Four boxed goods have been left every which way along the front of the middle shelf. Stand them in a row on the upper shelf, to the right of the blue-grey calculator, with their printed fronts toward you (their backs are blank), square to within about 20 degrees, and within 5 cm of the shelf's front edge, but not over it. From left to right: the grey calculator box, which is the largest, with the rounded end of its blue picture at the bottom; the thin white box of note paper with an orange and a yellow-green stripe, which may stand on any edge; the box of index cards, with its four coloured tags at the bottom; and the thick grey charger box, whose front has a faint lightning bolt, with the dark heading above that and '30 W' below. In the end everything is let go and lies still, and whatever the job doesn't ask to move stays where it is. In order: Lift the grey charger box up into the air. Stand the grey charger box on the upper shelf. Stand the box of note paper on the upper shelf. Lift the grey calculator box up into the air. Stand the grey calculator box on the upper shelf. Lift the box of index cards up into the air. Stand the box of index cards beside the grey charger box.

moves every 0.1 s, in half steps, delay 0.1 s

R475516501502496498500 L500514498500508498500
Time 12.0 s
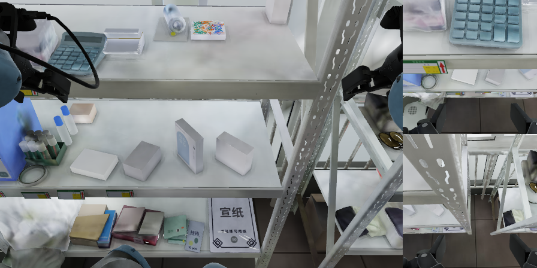C543 R588589372499586551600501500088 L419592372501587549600499500087

R452532505504492499500 L499528494503516496500
R413558508509486498500 L500550490508528491500
R395570509513484498500 L500562490510534490500
R375584505516480499500 L498572489517536487500
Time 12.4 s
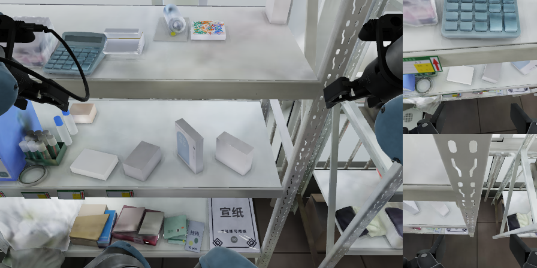C543 R577596373497585553600500506088 L419598371509586550599496488087

R373584505518482499500 L498572489521532488500
R370586500520482502500 L498572489527528489500
R368584500522482504500 L498572491528526489500
R371582492523482506500 L497572493532520492500
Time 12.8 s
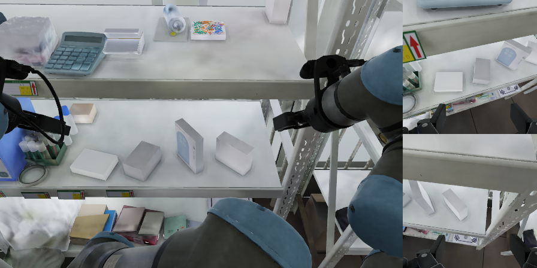C543 R554612374490578562598499517088 L419612369527577558594492468087

R372582488525484507500 L495570495536516492500
R389570483525486507500 L496562497535510496500
R402562482523488508500 L494556497531506498500
R430544485517490507500 L496542499523502498500
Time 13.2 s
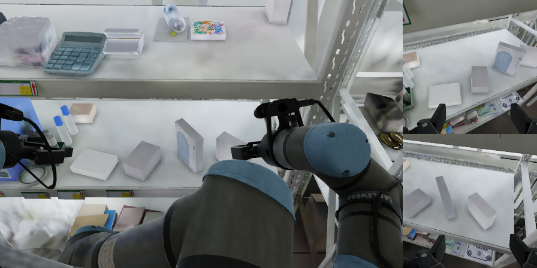C543 R532626372480567572596499527088 L418624368536562570590496457087

R446534486513492506500 L496532499518500499500
R475516493507496503500 L498514502510500500500
R489508496 L498506500
hold
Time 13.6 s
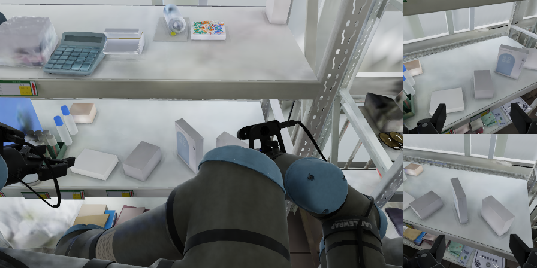C543 R523632369475560576595500532088 L417629368536555575590500457087

hold
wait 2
L512522512493506497500
L524546523485512493500
L545584543473516491500
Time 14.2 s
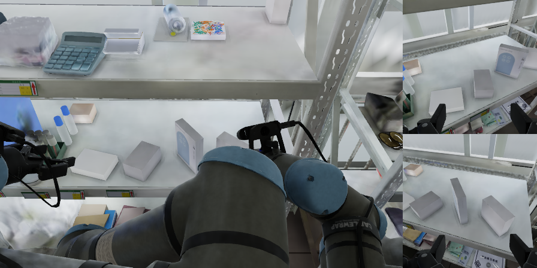C543 R523632369475560576595500531088 L418631369538556573589498455087

L553602553467518494500
L567616567463514501500
L568616572466510510500
L571610578474500520500
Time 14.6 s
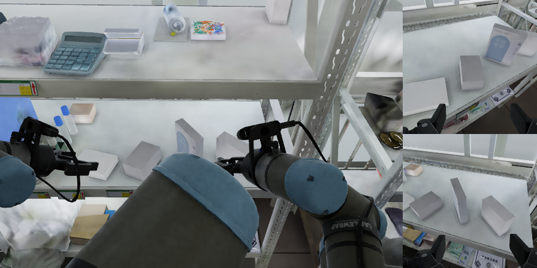C543 R523632369475560576595500531088 L428649379545569557584487448087

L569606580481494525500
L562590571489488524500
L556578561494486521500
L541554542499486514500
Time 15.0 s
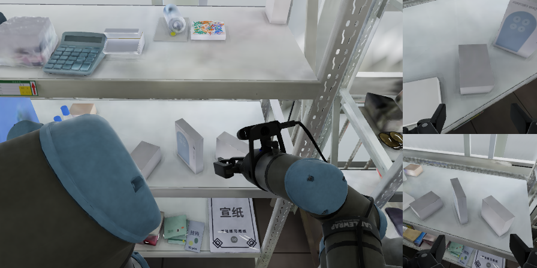C543 R523632369475560576595500531088 L439667393532580550588494453087

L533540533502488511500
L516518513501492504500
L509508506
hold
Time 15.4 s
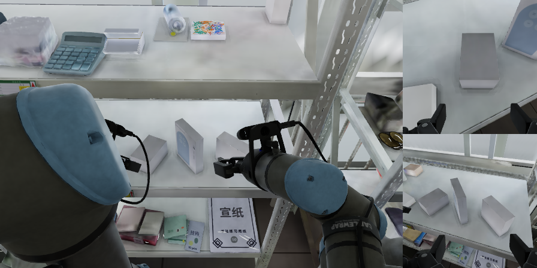C543 R523632369475560576595500531088 L444674399524582552591500459087

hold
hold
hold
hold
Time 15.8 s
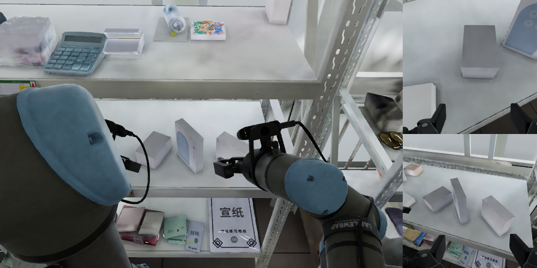C543 R523632369475560576595500531088 L444674399524582552591499459087

L513500519502502500500
L524500537
L536500556502504500500
L538500558500504500500
L533502551500506502500
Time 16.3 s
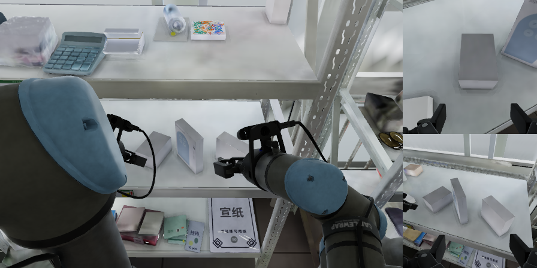C543 R523632369475560576595500531088 L449673405525582552590500457087

L525502541
L512502521
L504502509
hold
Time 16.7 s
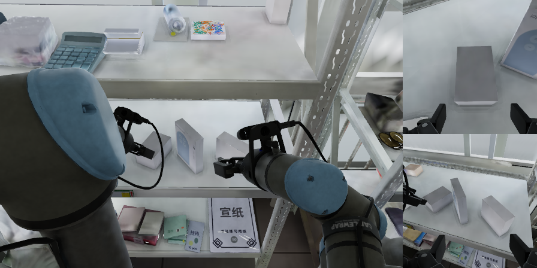C543 R523632369475560576595500531088 L453673412525582552590501456087

hold
L504524511
L510546524498500498500
L518564536
L519564540
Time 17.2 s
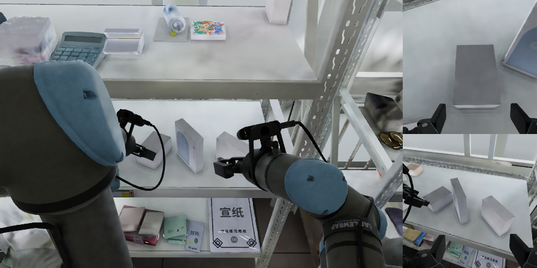C543 R523632369475560576595500531088 L454678415526582551590500456087

L518556534
L513546527
L508524514500498500460
L503510507500498500460
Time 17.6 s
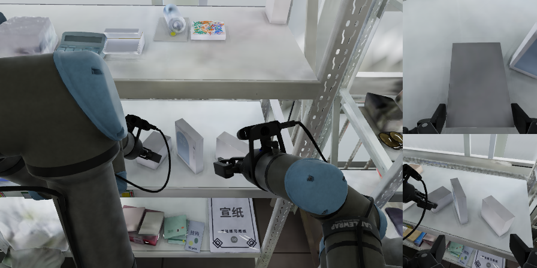C543 R523632369475560576595500531088 L457688420526582551590499456087

L500500502500500500460
L500502500500500500460
L500500500500500500460
L500500500500500500460
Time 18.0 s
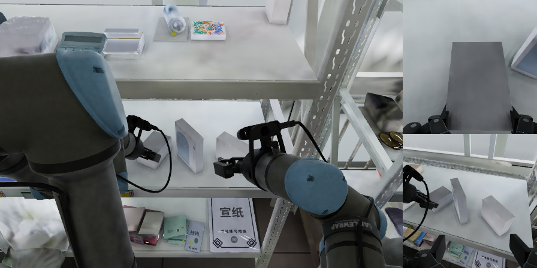C543 R523632369475560576595500531088 L457688421526582552590500456071

R498502498 L496478491498500500460
R496504497498500498500 L491454484498500498490
R491514492495500495500 L492440446488500475490
R485520491491498494500 L498448410476502453490
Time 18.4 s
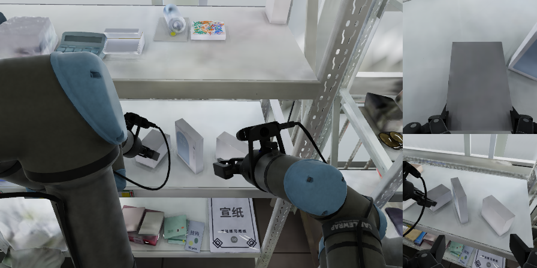C543 R523633369475561575595500531088 L456684418527582550590497456071

R482524487489498494500 L524458395460502430490
R482522488489498494500 L549464403453500422490
R484520489491500494500 L556468417444492420490
R484520489491500494500 L551466422439486424490
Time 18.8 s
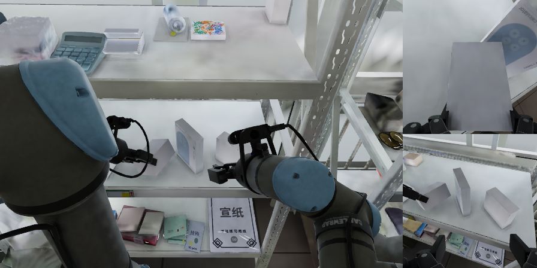C543 R520637367477566571595498532088 L462677400561573530578450463071

R488518490493500495500 L541468430434482431490
R488516490493500495500 L539472432431480436490
R489512492495500495500 L529478444437482447490
R489510494494500497500 L523480451443484455490
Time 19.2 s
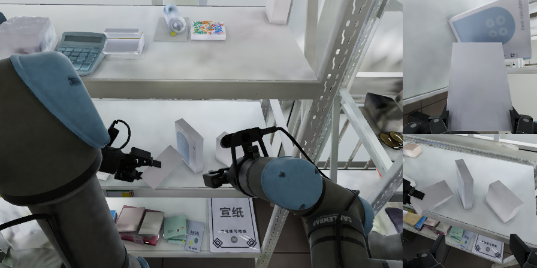C543 R518640365479570568595497532088 L470671387586549512549413501071

R493508497 L516484466459488468490
R494506497 L513486476468490476490
L506492489484494489490
L501496496493498495490
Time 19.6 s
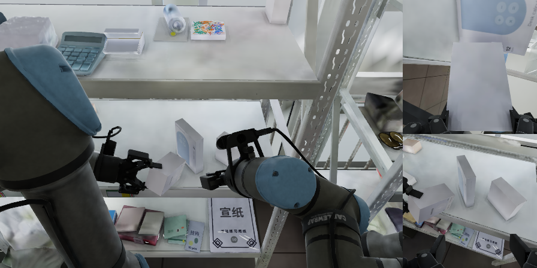C543 R516641364480572567594497533088 L473669381594533508530409527071

hold
hold
hold
hold
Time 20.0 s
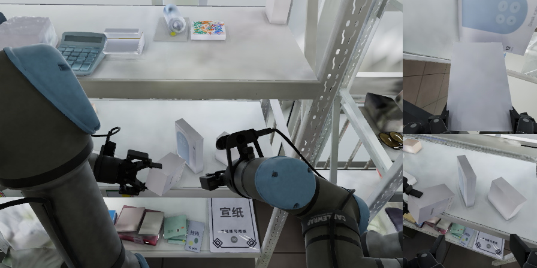C543 R516641364480572567594497533088 L473668380594532507529409528071

R494504489498508491500 L516484493482498497490
R488506479497514485500 L532466484465496491490
R479500461502524476500 L557434466436492484490
R479500451508526469500 L569416458422490481490
R477492439523524464500 L581400450406492482490
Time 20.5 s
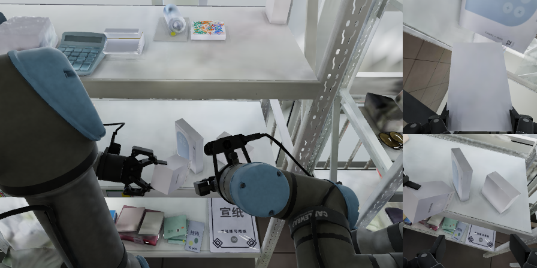C543 R515642360495573568596486523088 L479661376596527503522418553071

R480490435534518462500 L583398448403494484490
R480478435549508464500 L584398444403496486490
R481474437555504468500 L584400442405496488490
R484470446557494476500 L573414446416500492490
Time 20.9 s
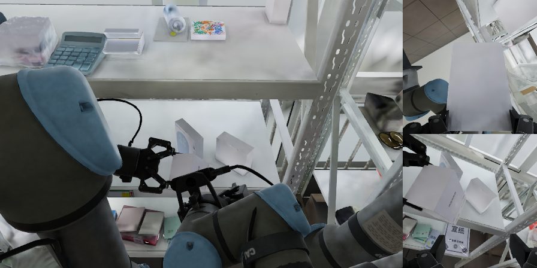C543 R511640348518554582591460506088 L494643367599516493513462592071

R486470453554492482500 L562424453426500494490
R490474466543488488500 L543446465448502496490
R491478474534490492500 L533456474460500499490
R494488487517494497500 L517478487480500500490
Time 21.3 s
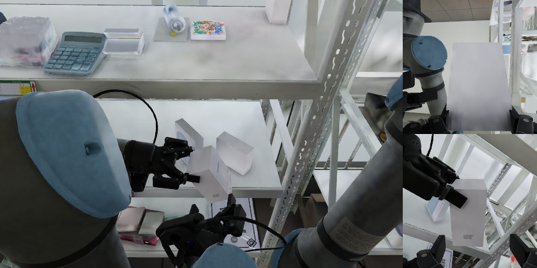C543 R509635340518523596586449496088 L505630359599508488512504599071

R497496493506498499500 L507490493492500500490
hold
hold
hold
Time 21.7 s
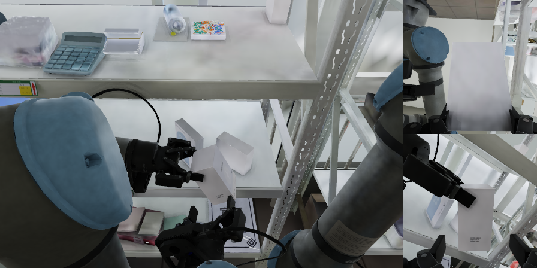C543 R509634339517518597585448495088 L506628357599507487512510599071

hold
R503504525
R505508550501500504500 L502498500
R511512573
R510512575 L500500500
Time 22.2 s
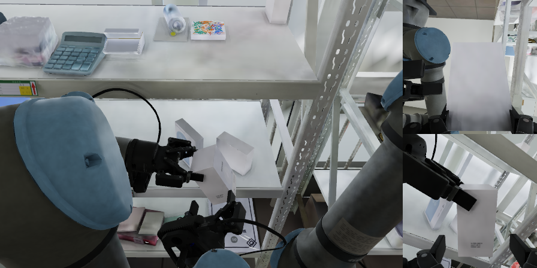C543 R509635345517518597586449495088 L507628357599507487512510599071

R512512565
R509510552
R505506527500500500460
R502500513500500500460
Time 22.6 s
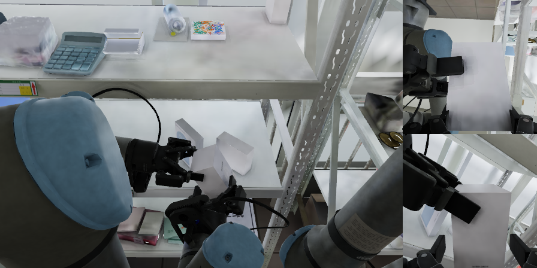C543 R511637355517518597586450494088 L506628357599507487512510599071

R500500500500500500460
R500500500500500500460
R500500500500500500460
R500500500500500500460
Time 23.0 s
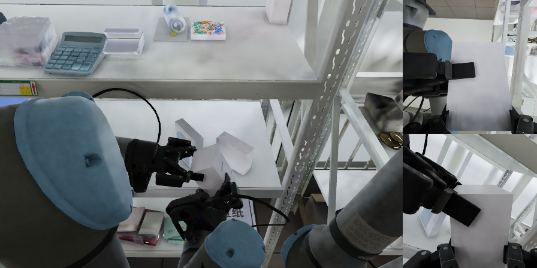C543 R511637356517518597586450494055 L506628358599507487512510599071

R500500500500500500460 L500500498498500500517
R500500500500500500460 L500498498498500500517
L500500498500500500517
L500500498500500500513
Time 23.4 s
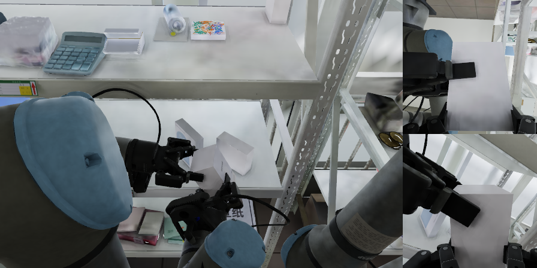C543 R511637356517518597586450494055 L506628357599507487512510599081

L473498503
L444494508
R515480507499510508490 L417502519506498501500
R528460515499522516490 L412512526510496502500
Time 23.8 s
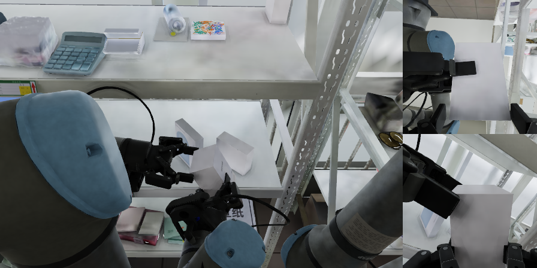C543 R511637356517518597586450494055 L500628358599507487512510599087

R556416527498542532490 L404544545529492507500
R573390534499556540490 L399568561543488512500
R587368535501566547490 L397588572563488520500
R586368532504568545490 L397592574571490525500
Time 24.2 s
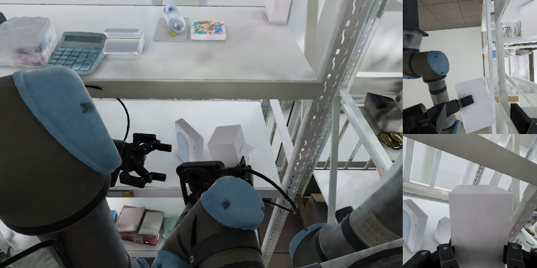C543 R522622361538524589590468470055 L483636367599514495507491599087

R578366529506572542490 L394592578585498536500
R572366528507576538490 L392592579590502543500
R564368528509578528490 L390586577594510552500
R560372529508574522490 L390582575593512556500
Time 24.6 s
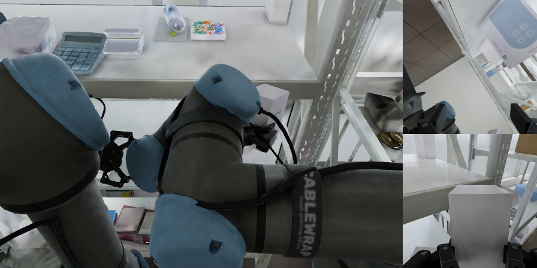C543 R536597366567535565572491431055 L463653381593536509514443581087

R555380533508570512490 L391576571590520562490
R553384534509568508490 L391570569588522565490
R545412553509562494490 L394560566578528572490
R536434570507554483490 L395554560574530575500
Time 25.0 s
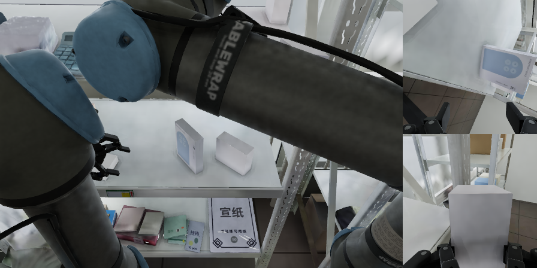C543 R546575373587538533535500406055 L443667394575560527550421536078

R529472593504546470490 L396546556566532582500
R528488603502540466490 L397542552563534585500
R527512605502530466490 L402530547551532585500
R528518601501520472490 L406522544541532583500
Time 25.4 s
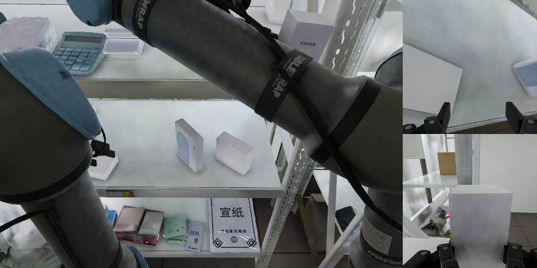C543 R552569389598521507507500400055 L424675404546577544587452493077

R525524576501510482490 L424510535528524568500
R522526557500504488490 L438506529522518557500
R511524527501500494490 L464500518512510535500
R507524516 L480500510507506520500
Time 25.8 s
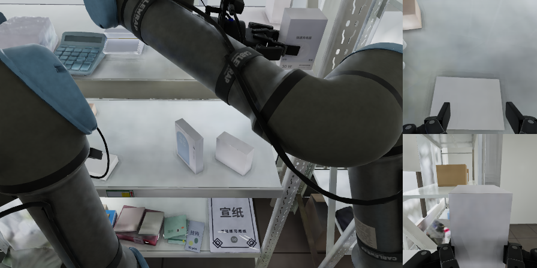C543 R556573402600510500500500400055 L411677410519582554597494474077

R501522504 L495500503501502506500
R502522502
R500514500
R500504500
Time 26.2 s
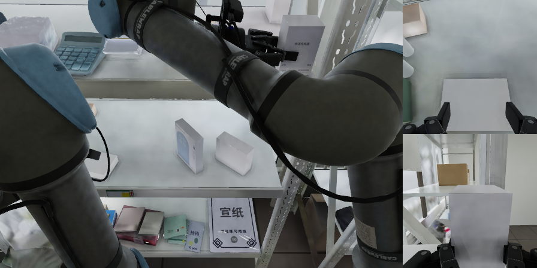C543 R556578403600509500500500400055 L409677411515582555596500473077

hold
hold
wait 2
R500500500500500500528 L507508528
R500500500500500500528 L514518554
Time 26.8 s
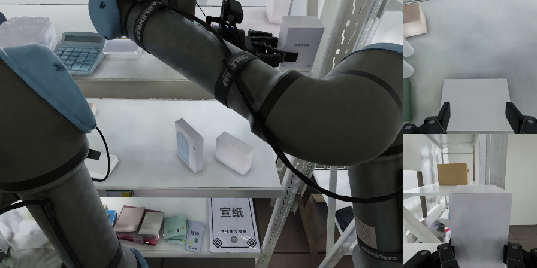C543 R556578403600509500500500400055 L409677412515582555596500473077

R500500500500500500528 L523536584
R500500500500500500523 L526546592502500498500
R500500500500500500510 L525558586
L519564571
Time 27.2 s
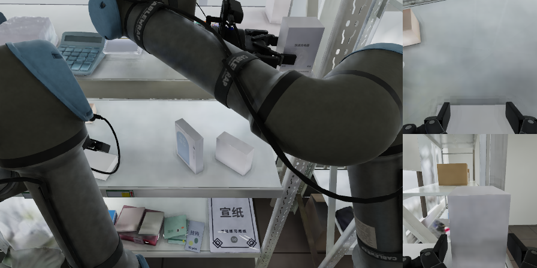C543 R556578403600509500500500400083 L413683426516582556596500473077

L512554545
L507540530
L497518493
L491508472
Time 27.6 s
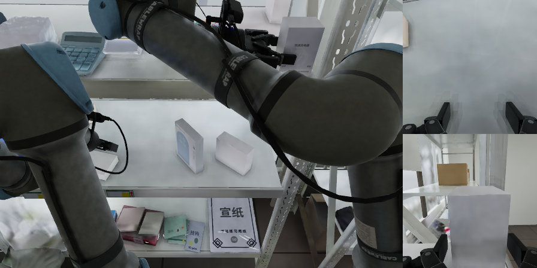C543 R556578403600509500500500400083 L415692434516581556596500473077

L488498457
L489496463
L490496468
L491498472
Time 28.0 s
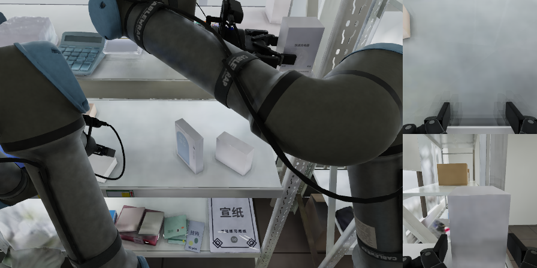C543 R556578403600509500500500400083 L414693428516581556596500473077

L493496474
L493498474
L490498468
L491498464
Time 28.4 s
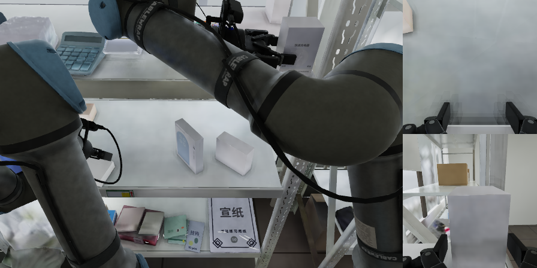C543 R556578403600509500500500400083 L412692423516581556596500473077

L486496453
L484496444
L484496446
L486496453
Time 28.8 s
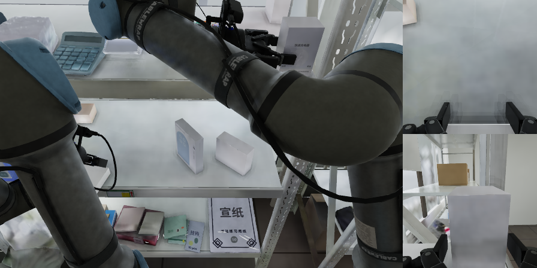C543 R556578403600509500500500400083 L410692415516581556596500473077

R472496499 L491474464
R443494500 L491452464
R423492498502498502500 L473438458496498499500
R427492499504496503500 L455444449493498497500
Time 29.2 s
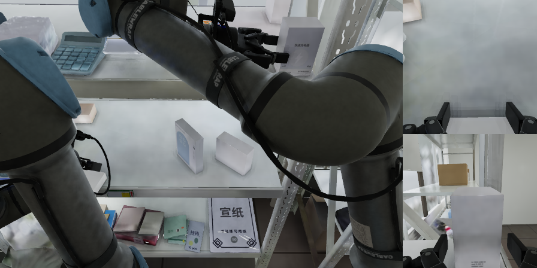C543 R550577403600509500500501400083 L408686408516582555596500473077

R454492497503496505500 L420472428482498478500
R478496500 L396494413477498461500
L408520395474490430500
L440530387475484414500
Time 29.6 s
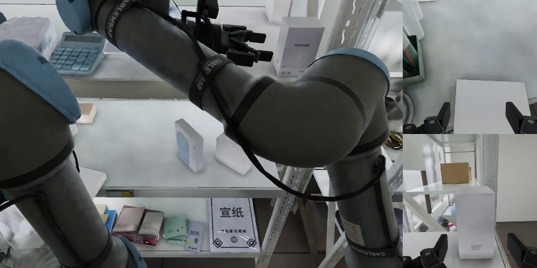C543 R543576403599512503502502400083 L394682394530584546595480476077

L491534409481480397488
L516530434487480396488
L536526462494478393488
L534522472495476395500
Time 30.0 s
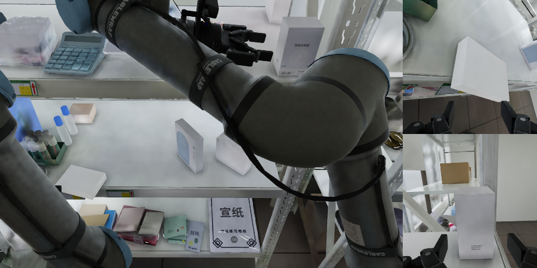C543 R543575403599512503502502400083 L392688379570556544566425491066

L527516485495478406500
L523512488495480418500
L514506490497484440500
L510504492498488455500
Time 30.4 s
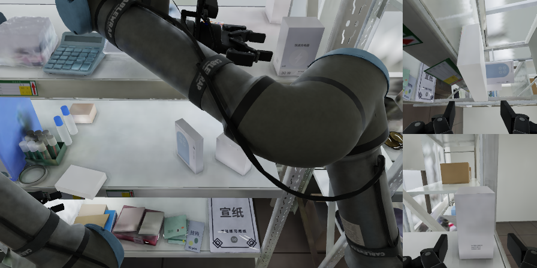C543 R543576403599511502502502400083 L397691376584512553514401499065

L503502496498494477500
L500502500500498490500
hold
hold
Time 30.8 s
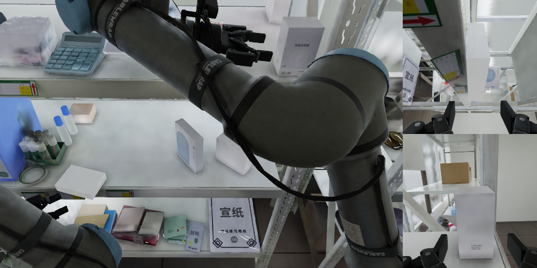C543 R543576403599511502502502400083 L398691375583500556500400500065

hold
hold
L520498514
L540498528
L562498540
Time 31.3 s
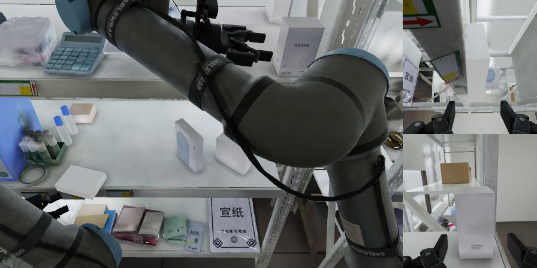C543 R543576403599511502502502400083 L399691376582500557499400500065

L563498542
L554498537
L544498528
L524498515500502502460
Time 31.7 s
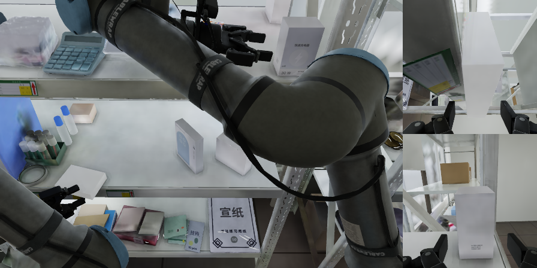C543 R543576403599511502502502400083 L410691383582500557499400500065

L511498506500502502460
L500498500500502502460
L500500500500500500460
L500500500500500500467
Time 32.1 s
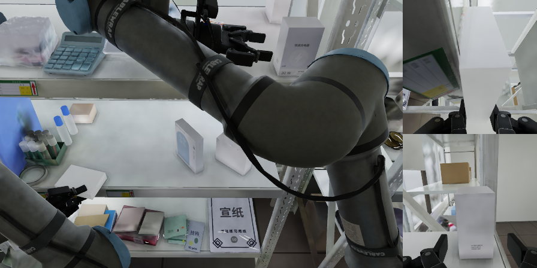C543 R543576403599511502502502400083 L412691385583500556500400500032

L500498500500500500469
R494504487498498510500 L507472497496502497469
R488506475497496518500 L513446494493504495469
R472514442490484543500 L539410485471512482490
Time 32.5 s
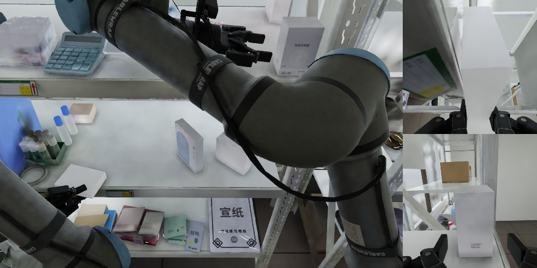C543 R542576402599514503503501400083 L412688384583500556499400501031

R460520419487476561500 L559394476452520473490
R449526403478464575500 L578378472427528466490
R447526405476458573500 L583378471419530467490
R445532410473448568500 L585378471405530472490
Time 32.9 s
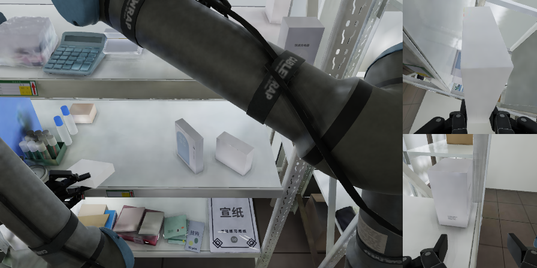C543 R534580388585550515520495402083 L423669380590502544485407534031

R446536417476444563500 L583380471402528478490
R447560437476438552500 L581380470399524487490
R448580454478436543500 L581382468400520492490
R450604485486436532500 L582382466398514501490
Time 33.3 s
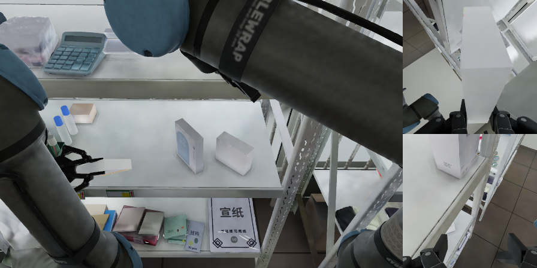C543 R524589374551581529555495417083 L438647375596511524485448584031

R453614501493436527500 L584380465397512505490
R456620518502438523485 L584380465402506514490
R456620520504438521485 L584380465407504519490
R457620524511440518485 L586382465418498527490
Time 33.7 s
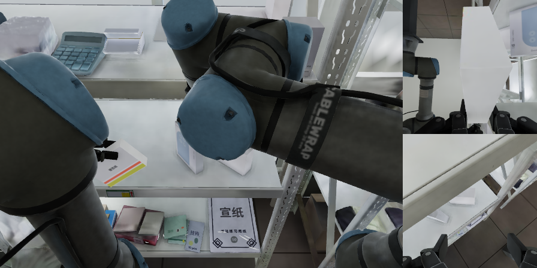C543 R515610374522589541584504446076 L453625369597525506492508599031

R461622523513440517500 L587380467423498532490
R467620522517442515500 L586380477442496538490
R471618523518442513500 L585378489458496541490
R479610525521444510500 L583378511484498540490
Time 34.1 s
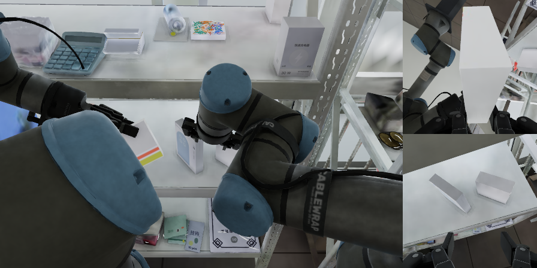C543 R507632379495585552597517482067 L469603364589545492484548586031

R483604527521446506500 L582380528499502538490
R491584537524448500500 L581384546520510532490
R496568546527446497500 L583388554531516528490
R501542559534448494500 L584402571543526520490
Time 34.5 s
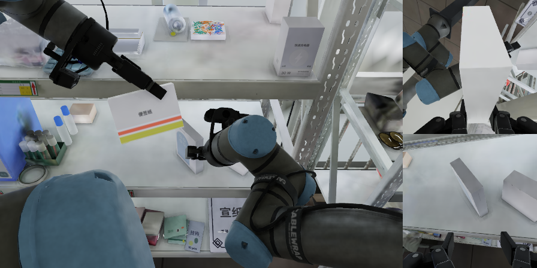C543 R504649385473577558596520519067 L484582369576565491475541588031

R504530566536448494500 L587412579545530519490
R504510566536458494500 L579438578544532514490
R507502562534464494500 L572454572541530512490
R503492549529476495500 L550482558529526507490
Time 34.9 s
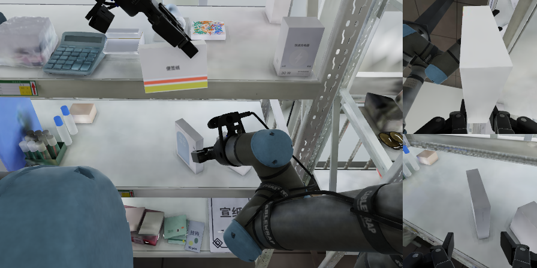C543 R504654396457565563586509550067 L499567382567574498489512599031

R505492540523482496500 L538494550521520506490
R503494519512492500500 L518504526509510504490
R502496509 L510502512
hold
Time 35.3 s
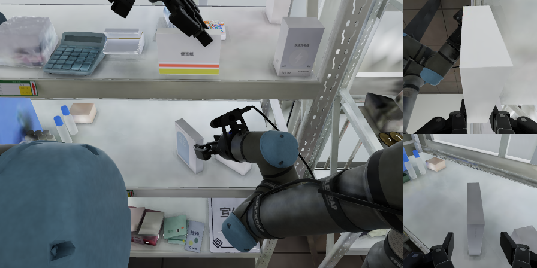C543 R505653402451558566581500559067 L505565390564577500500500600031

hold
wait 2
R491514517 L500494524502498500490
R480528533500500498500 L499488549506498501490
R467540549 L500504557502498500490
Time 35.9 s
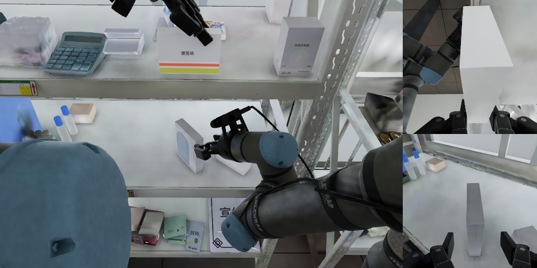C543 R504654404451557566581501559067 L505565392564577501500499600031

R462542552 L501524549498500500490
R467538545 L501534527
R473530536 L501528514496500499490
R487514518500500500460 L500524500
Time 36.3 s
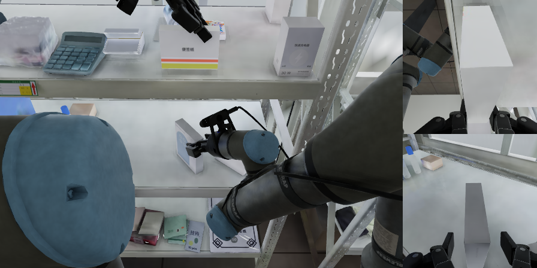C543 R498661412452558566581500559067 L505568400564577501499500600031

R495504507500500500460 L500520500
R500500500500500500460 L500514500
R500500500500500500460
R500500500500500500463 L500500500500500498524
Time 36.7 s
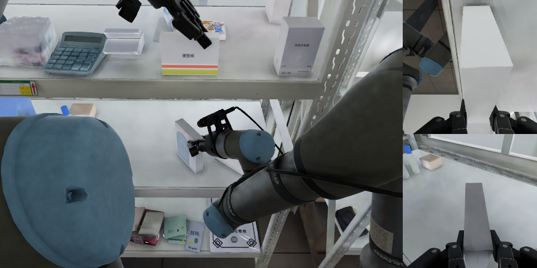C543 R497663414452558566581500559034 L505572400564577500499501600031

R500500500500500500470 L500500500500500498524
R500500500500500500470 L500500500500500500524
R500500500500500500470 L500498500500500500518
R500492500 L482480499500500500505
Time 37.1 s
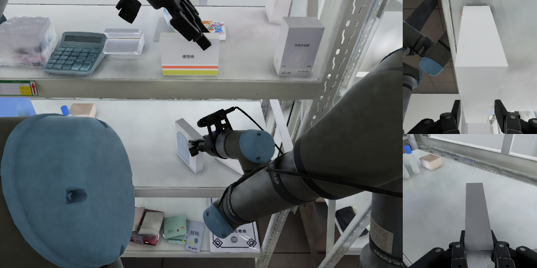C543 R497663414452558566581500559031 L505572400565576500499501600053

R500484500 L465460500
R501470486499500504490 L454442494506502503500
R501460472497500507490 L456442486507504505500
R510456425484508521490 L470466454523506519500
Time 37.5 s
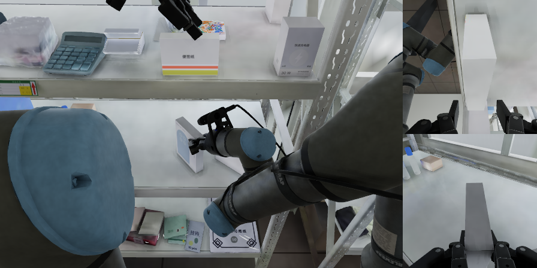C543 R497660413451558565581501559031 L500564399564577501500499600055

R519458388473514534490 L483488430538506527500
R524440370460526553490 L495524407550500536500
R524420382452534562490 L493540407554494537500
R521398408442542569490 L491568415549486532511
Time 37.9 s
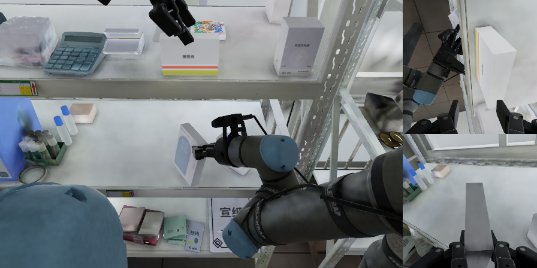C543 R500651394445557561583531547031 L496564387550584519504476597055

R520394426439542568490 L489582427544480525511
R517388450435544567490 L489594437541476512510
R518388461431544562490 L491590437541474508500
R518388471430544558490 L491586439541476499500
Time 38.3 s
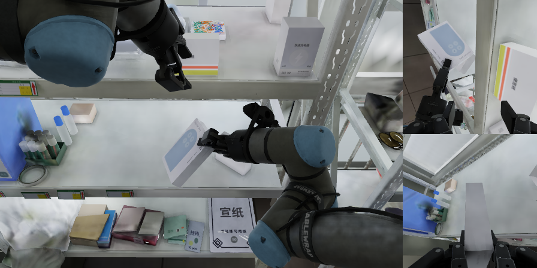C543 R504632381437555555567574504031 L494578373534581548498449586066

R517392473429542554490 L491582439540476495500
R516408479437538545490 L490572447534480490500
R515420483442534536490 L490562453530482491500
R513442486459526525490 L492544466522488492500
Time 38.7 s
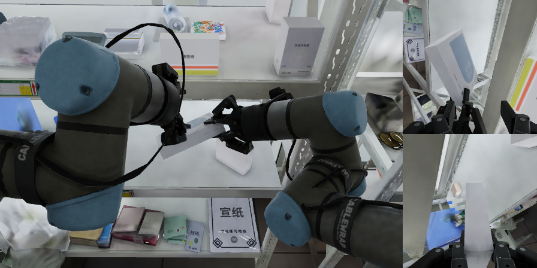C543 R507614376432556548536582455031 L493592363528565571484431570066

R510454490468520518490 L495534473518492493500
R505476493484510509490 L496516487509496496500
R502488498493504505490 L499508494
hold
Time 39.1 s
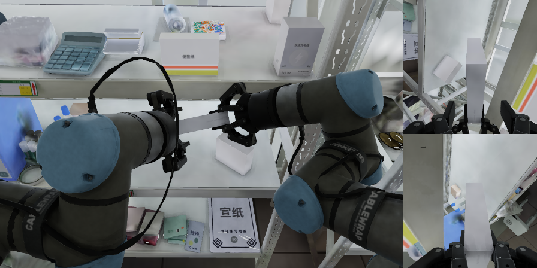C543 R509607375432558545522575437031 L492598359526557578478425562066

hold
hold
hold
L507516520
L513532539498502500500
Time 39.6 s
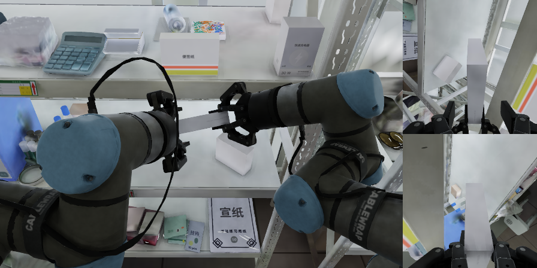C543 R509607375432557545521575437031 L492598359526557578478425562066

L520546557
L523548561
L521542553
L514534543
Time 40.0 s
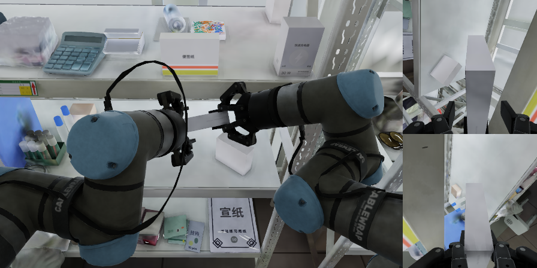C543 R509607375431557545521575437031 L495605369527557577479425563066

L506516521500500500460
L502508509500500500460
L500502498500500500460
L500500498500500500460
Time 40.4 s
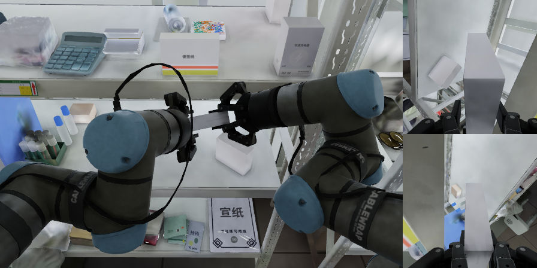C543 R509607375431557545521575437031 L497608373527557577479425563041

L500500500500500500467
L500500500500500500473
R500500500500500500528 L502500500500502500474
R500498500500500500528 L502500500500502500474
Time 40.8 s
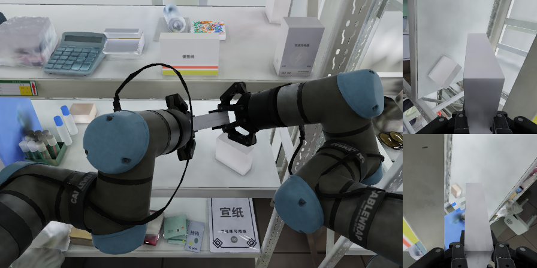C543 R509607375431557545521575437031 L497608373527557577479425563026

R500500500500500500528
R500500500500500500521
R519484485500500500509
R540468473
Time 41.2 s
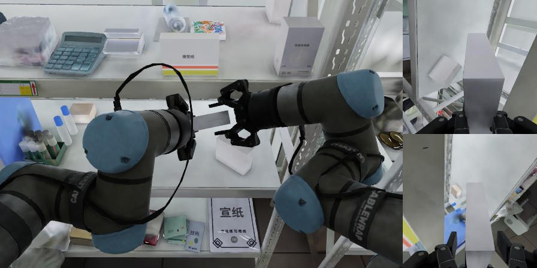C543 R509606374431557545521575437059 L497608373527557577479425563026

R553468469498502500500 L492500500486494497490
R549478475496504499500 L482502499472488495490
R541526489483514503500 L467484490446474484490
R535562498473522505500 L457468478429464477490
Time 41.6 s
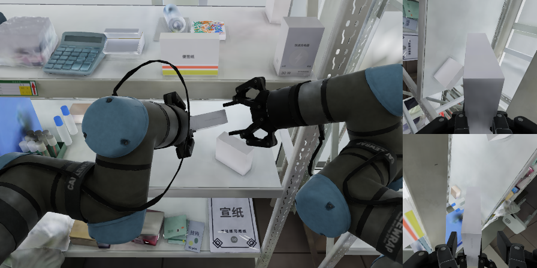C543 R517602370432558545520574435059 L495609372525566571474434570026

R527598507462530509500 L453440469419448467490
R523600508460532509500 L452430465417440464490
R521598516459536511500 L455422469422430461490
R521592520461536511500 L454420475426426462490
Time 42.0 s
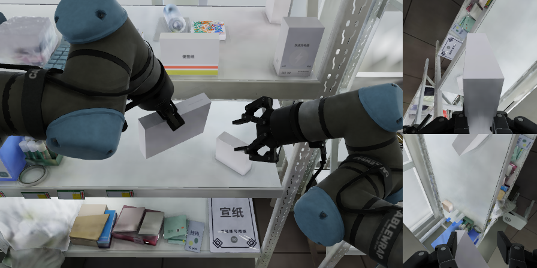C543 R522618371437565543503558418059 L486599367523589539440481578026

R522578533468538510500 L458426484431422465490
R521566539472538511500 L459430490431420465490
R522554547476538510530 L462438499431420467490
R521552549476538510530 L463442503431418469490
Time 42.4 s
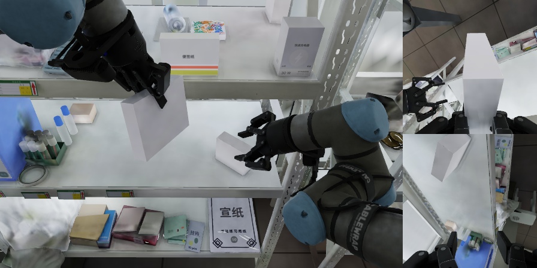C543 R526631377443569544479540410059 L479586363532594510411527537026

R521550549478536508529 L463446513430420471490
R519546548480536508518 L462448519430418473490
R520544546482536509506 L462450531428420472490
R519544548482536509500 L461454535426420472490
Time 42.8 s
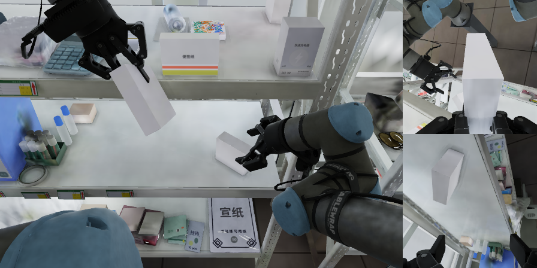C543 R529640385449572546457525413088 L472576365550586490415546474026

R521544549482536509500 L459456545424424470490
R521546549484536509500 L456458551424426470490
R523548549484536511500 L454460563422428469490
R523550551486538512500 L450462570420428469490
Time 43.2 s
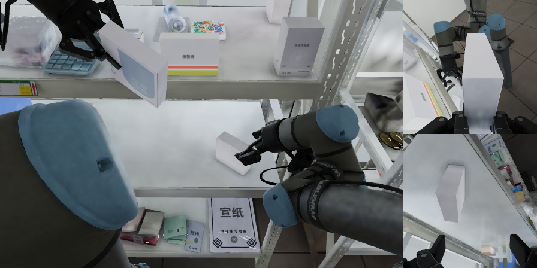C543 R533649394456575549437513423088 L464568373572568482450532420026

R524550555486536512500 L446476592434434469490
R524550555488536510500 L441488607450440472490
R522542547493528507500 L457508602475458479490
R517532538495520505500 L472516586488470486490
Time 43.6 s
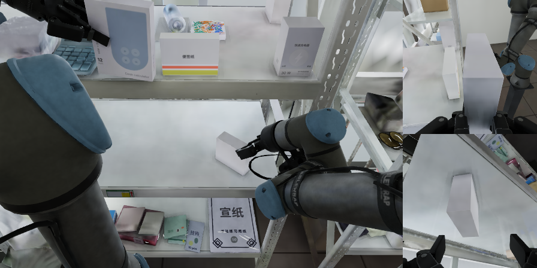C543 R537658403462576552421503438088 L455564390588547492490502401026

R512516523498510502500 L490522553500486492490
R508508514498506502500 L494522531501492496490
R501502504 L500522510
L499522506
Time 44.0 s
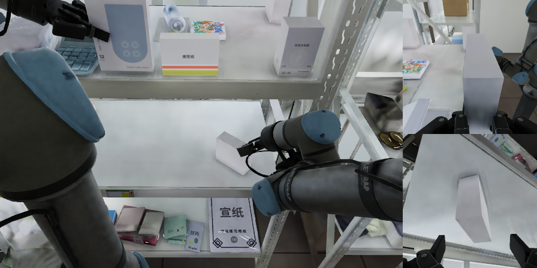C543 R539661407464577553417500444088 L452568399591542500500500400026

L502512500
hold
hold
hold
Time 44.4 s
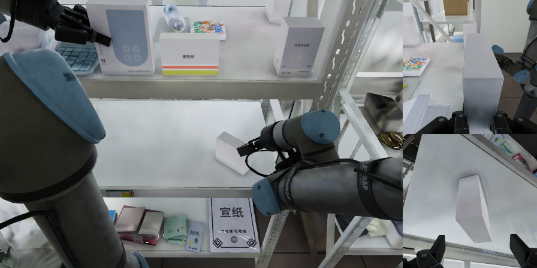C543 R539661407464577553417500444088 L452570399591542500500500400026

hold
R490520512 L500498500500500500528
R481538527 L500498500500500500528
R472556540 L500498500500500500528
R472560542 L500500502500500500521
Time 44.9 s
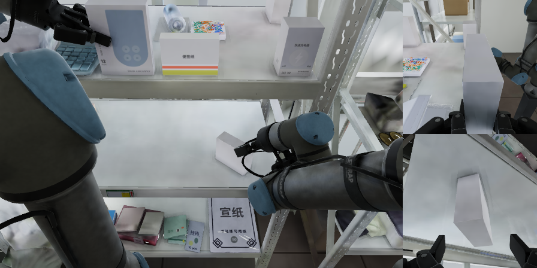C543 R537665410464577553417500444088 L452570399591542500500500400039

R475554534 L500500502500500500508
R481542527
R489520514500502500460
R495508507500502500460
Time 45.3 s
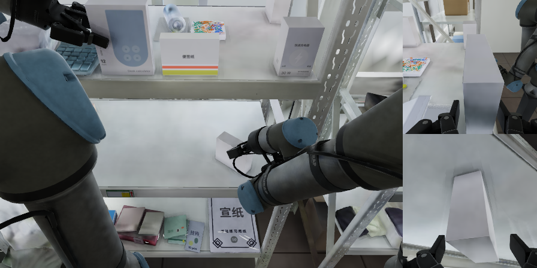C543 R533674416465577553417500445088 L452570400591542500500500400054

R500500500500500500460
R500502500500500500460
R500500500500500500460
R500500500500500500460
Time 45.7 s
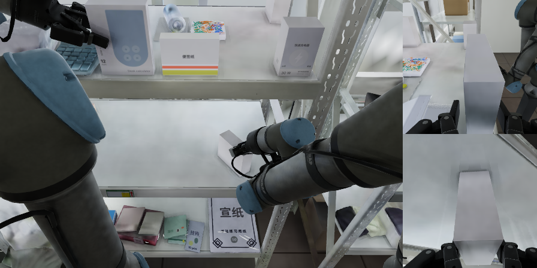C543 R532675417465577554416500445045 L452570400591542500500500400054

R500502498500500500460
R500502498500500500461
R500492498500500500461 L474488499
R500484500500500500461 L449476499
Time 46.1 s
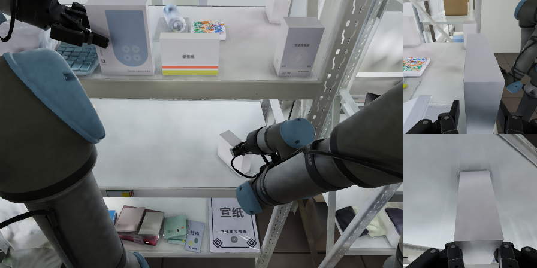C543 R532674417465576554416500445040 L452570400591542500500500400054

R497462483502496500490 L419472497502498500500
R494446468506492501490 L411480498504496501500
R502426423520472492490 L434486492511494496500
R514416395534456482490 L468490486516496491500
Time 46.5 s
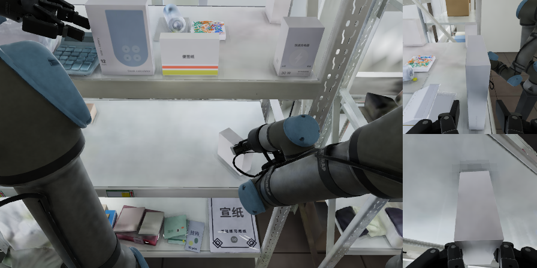C543 R532668413463576554419502442040 L439565399591542502502502400054

R526414391551436465490 L495492483518496489500
R531420412559430456490 L499492484518498491500
R530432436565428447490 L501492486518496493500
R528436446565430447490 L500492488516498493500
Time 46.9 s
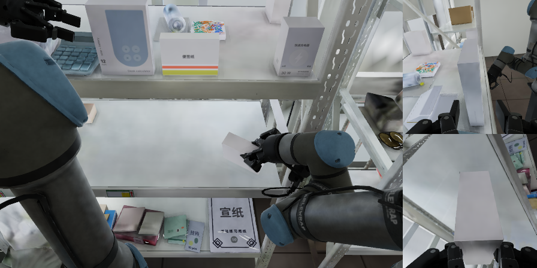C543 R537654395457567560450538422040 L436564397593536509504512401054

R521448461558440450490 L504494489515498495500
R518454469551448455490 L508496489513502496500
R512468480537464466490 L516498491511502498500
R509474485529472475490 L518496491508504500500
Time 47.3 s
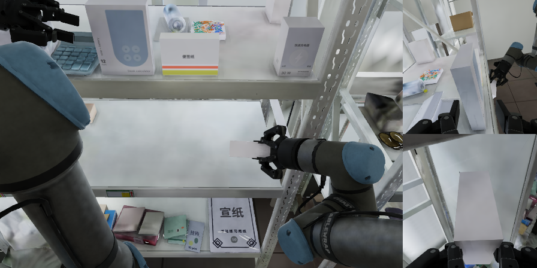C543 R541645388453559566496573432040 L437563395594532512505521402054

R505486493514488488490 L515498495
R503492496507494495490 L507498497
hold
hold
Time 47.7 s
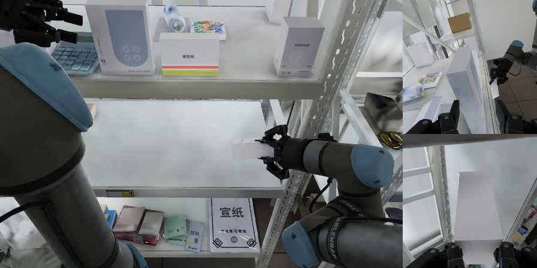C543 R542643386452557567508579439040 L439563395594532512504524403054

hold
hold
R477482492506498503490 L496498487506502503500
R456466484511496506490 L492496476509502508500
R423440465518492513490 L490494455517506515500
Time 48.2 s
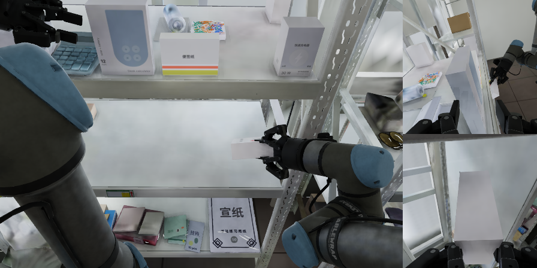C543 R539641386451555567508580440040 L439563394594533512503526403054

R408426456521490518490 L490494445521510520500
R393412443522486524490 L497492438528516524500
R391410439521486528490 L505492440528518524500
R392408435516486532490 L524492448532522524500
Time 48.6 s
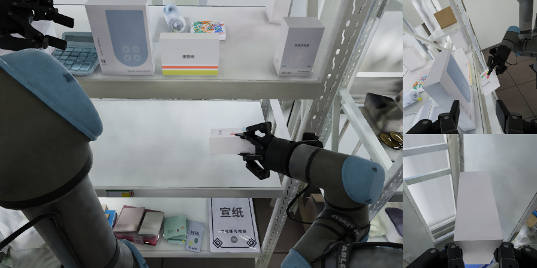C543 R523628378440540570501587451040 L437561384590543511493539408054

R394408434512486533490 L537494456534524525500
R398404434508488536490 L552492473536526523527
R400402435505490540490 L558492484537526521527
R411388453501502541490 L562490493539528519526
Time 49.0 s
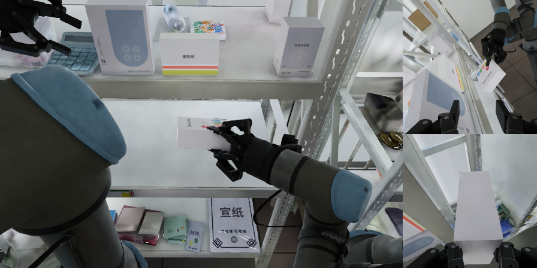C543 R503611366428520567486590458040 L444560377584554508473555421060

R420380471499512540490 L564490494539528518514
R440382493497524536490 L560490495536526515500
R451398503496528530490 L554492496532524512500
R472424511496528520490 L541494498525520509500
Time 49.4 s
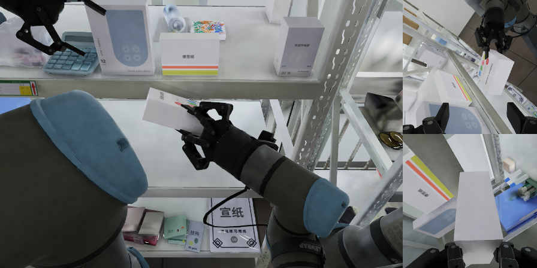C543 R490590361431503573462583460040 L455558376579561508454567442080

R482444511496526511490 L533494496521516508500
R495474507497516506490 L517498497511508504500
R496490501498506502490 L507500497506502503500
hold
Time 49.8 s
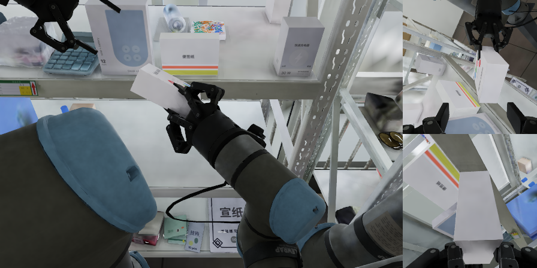C543 R487581363442500582450579464040 L461557375577563508447571454080

hold
hold
hold
L508518489505498495500
R502498500 L514536478512496492500
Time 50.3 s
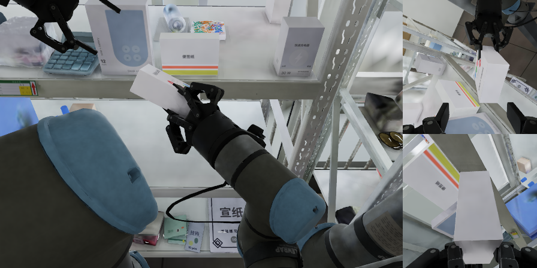C543 R487581363442501581450579464040 L461558375577563509447571454080

R500500500 L527564462522492492500
L530578457528490493500
L542574469521492496500
R500500500 L547558490511496498500
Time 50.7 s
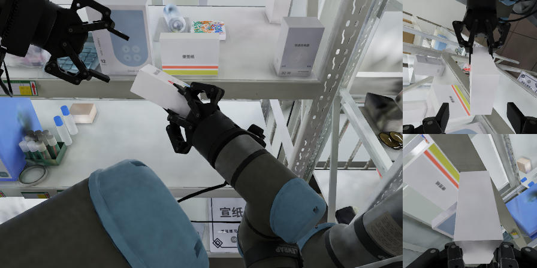C543 R487581363442501581450579464040 L465569369579557520453579462080

L553544508
L555542512
L550534515
L543528512
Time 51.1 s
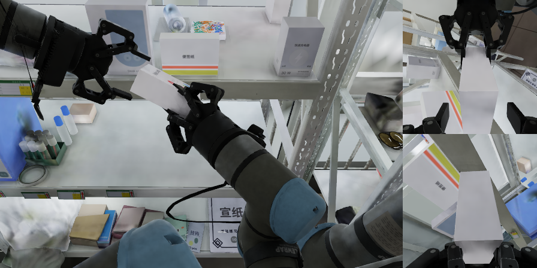C543 R487581363442501581450579464040 L475578370579557522453580463080

L523516506500500500460
L510506502500500500460
L500500500500500500460
L500500500500500500460
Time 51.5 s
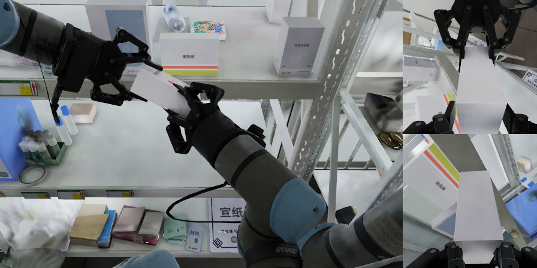C543 R487581363442501581450579464040 L479580371579557522453580463056

L500500500500500500460
L500500500500500500460
R500498500500500500528 L500500500500500500460
R500498500500500500528 L500500500500500500460
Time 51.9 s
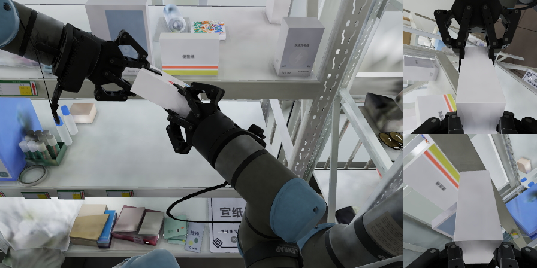C543 R487581363442501581450579464040 L479581371579557522453580463039

R500498500500500500528 L500500500500500500460
R500500500500500500522
R514500478500500500510
R530500457
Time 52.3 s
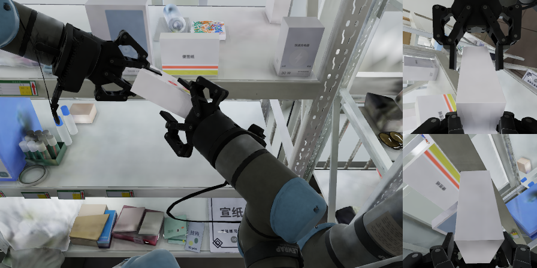C543 R487581362442501581450579464068 L479581371579557522453580463039

R533498443 L504498501504506503490
R524496448502498500500 L506496501509510508490
R484482454505488495500 L522486504525540521490
R453472459510480492500 L535480507539564532490
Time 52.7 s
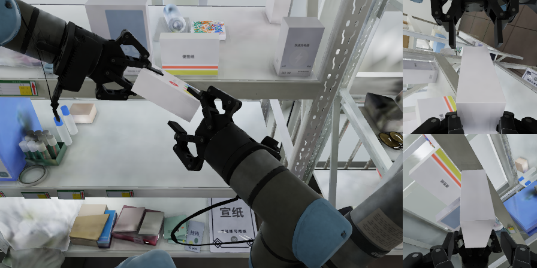C543 R491580353441500581451579464068 L479580371579558520449580469039

R449468470510480490500 L560468505548588537490
R464474475512486492500 L573464501546590535490
R486484487507494493500 L589448504545592533490
R491490492507498495500 L596440510545592531490
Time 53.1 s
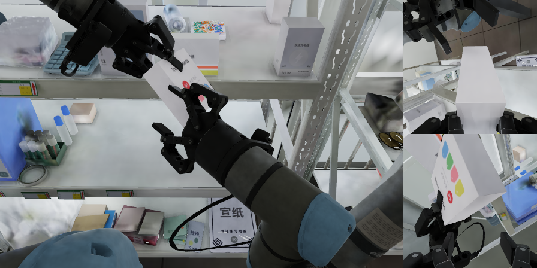C543 R484575348433499574459584464068 L490574371569572500430568523039

R498498498 L608430530550592528490
R502498500 L616430546550592526490
R502500500500502498500 L624448564552590518490
R502500500 L630466569549590511490
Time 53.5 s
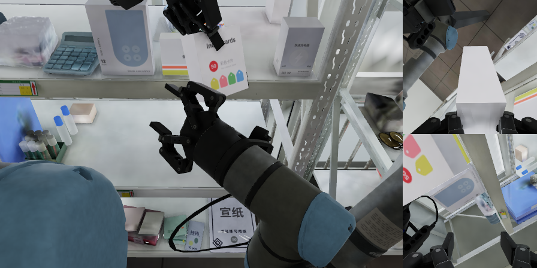C543 R484574347432498574460585466068 L510562377551585489450540577039

L606496585548578505490
L584510597550568503490
L540524591540542503490
L518520579530526504490
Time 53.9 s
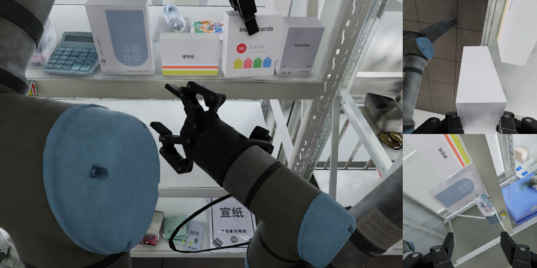C543 R484574347433499574461586466068 L528561393543590494492511599039

L499520549514510503490
L501520529508506501490
L500522508
L499522504
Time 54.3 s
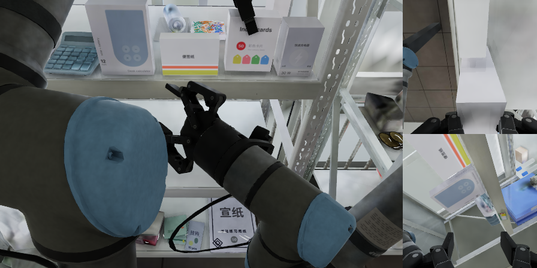C543 R484574347433499574461586466068 L529565401542591499500501600039

L500512500
hold
hold
hold
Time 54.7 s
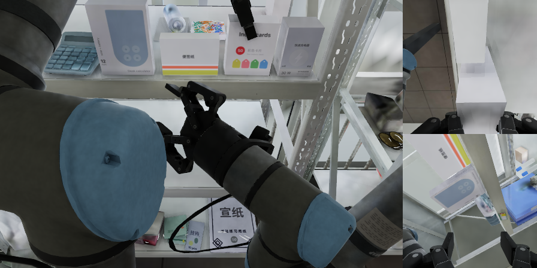C543 R484574347433499574461586466068 L529567401541591499500501600039

hold
L500498500500500498528
L500498500500500498528
L500498500500500500528
L500500500500500500522
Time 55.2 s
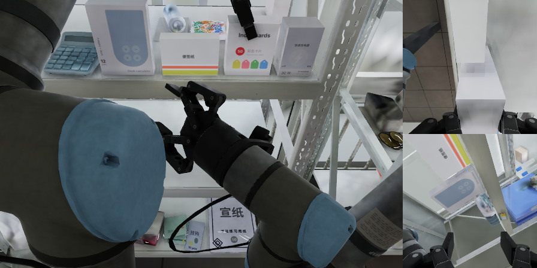C543 R484574347433499574461586466068 L529567401542591499500501600051

L488478500500500500509
L478456500
R500512500 L480426498501500492500
R500526500498502502500 L492420499501502484500
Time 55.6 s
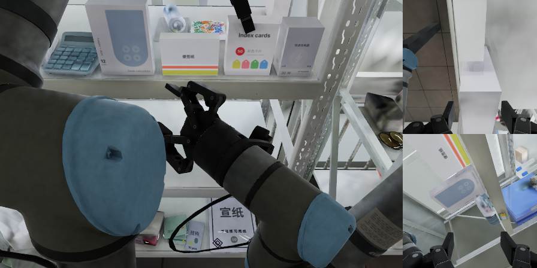C543 R484574347433499574461586466068 L527562401542591500500500600067

R498570502 L499440451498504479500
R496604501497502504500 L500466404495506481500
R498612502 L494498381494502497500
R500598498502500500500 L489504396498498510500
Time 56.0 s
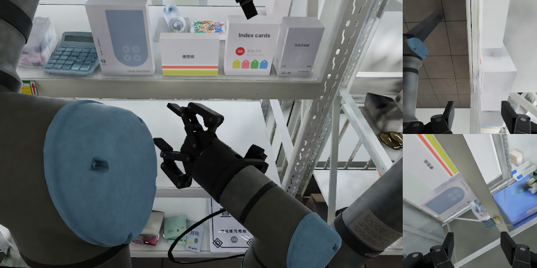C543 R483587347434498575459584465068 L526552391552585497503502600067

R504570499503498496500 L481510425502496521500
R502558498 L480506443505496519500
R502528500 L487500473504498513500
R500514500 L494500489501498504500
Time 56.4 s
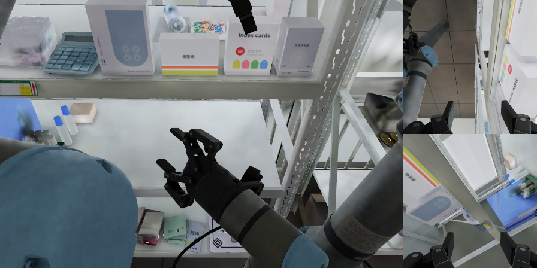C543 R484599347433498574460585466068 L523553377543590499501501600067

hold
hold
hold
hold
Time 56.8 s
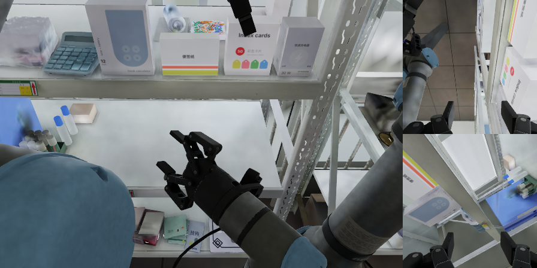C543 R484600347433498574460585466068 L523554376542591499500501600067

hold
hold
hold
hold
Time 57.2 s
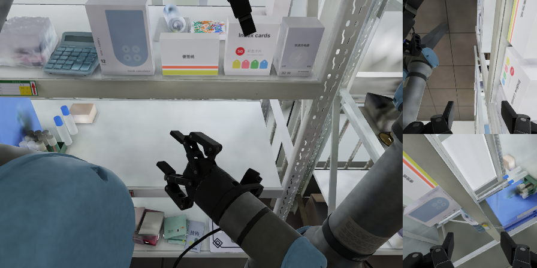C543 R484600347433498574460585466068 L523554376542591499500501600067

hold
hold
hold
hold
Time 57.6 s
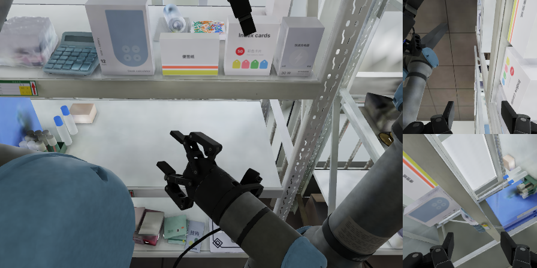C543 R484600347433498574460585466068 L523554376542591499500501600067

hold
hold
hold
hold
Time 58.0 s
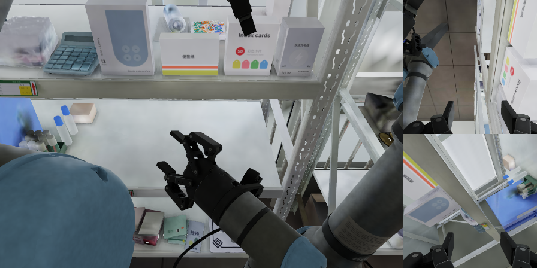C543 R484600347433498574460585466068 L523553376542591499500501600067

done
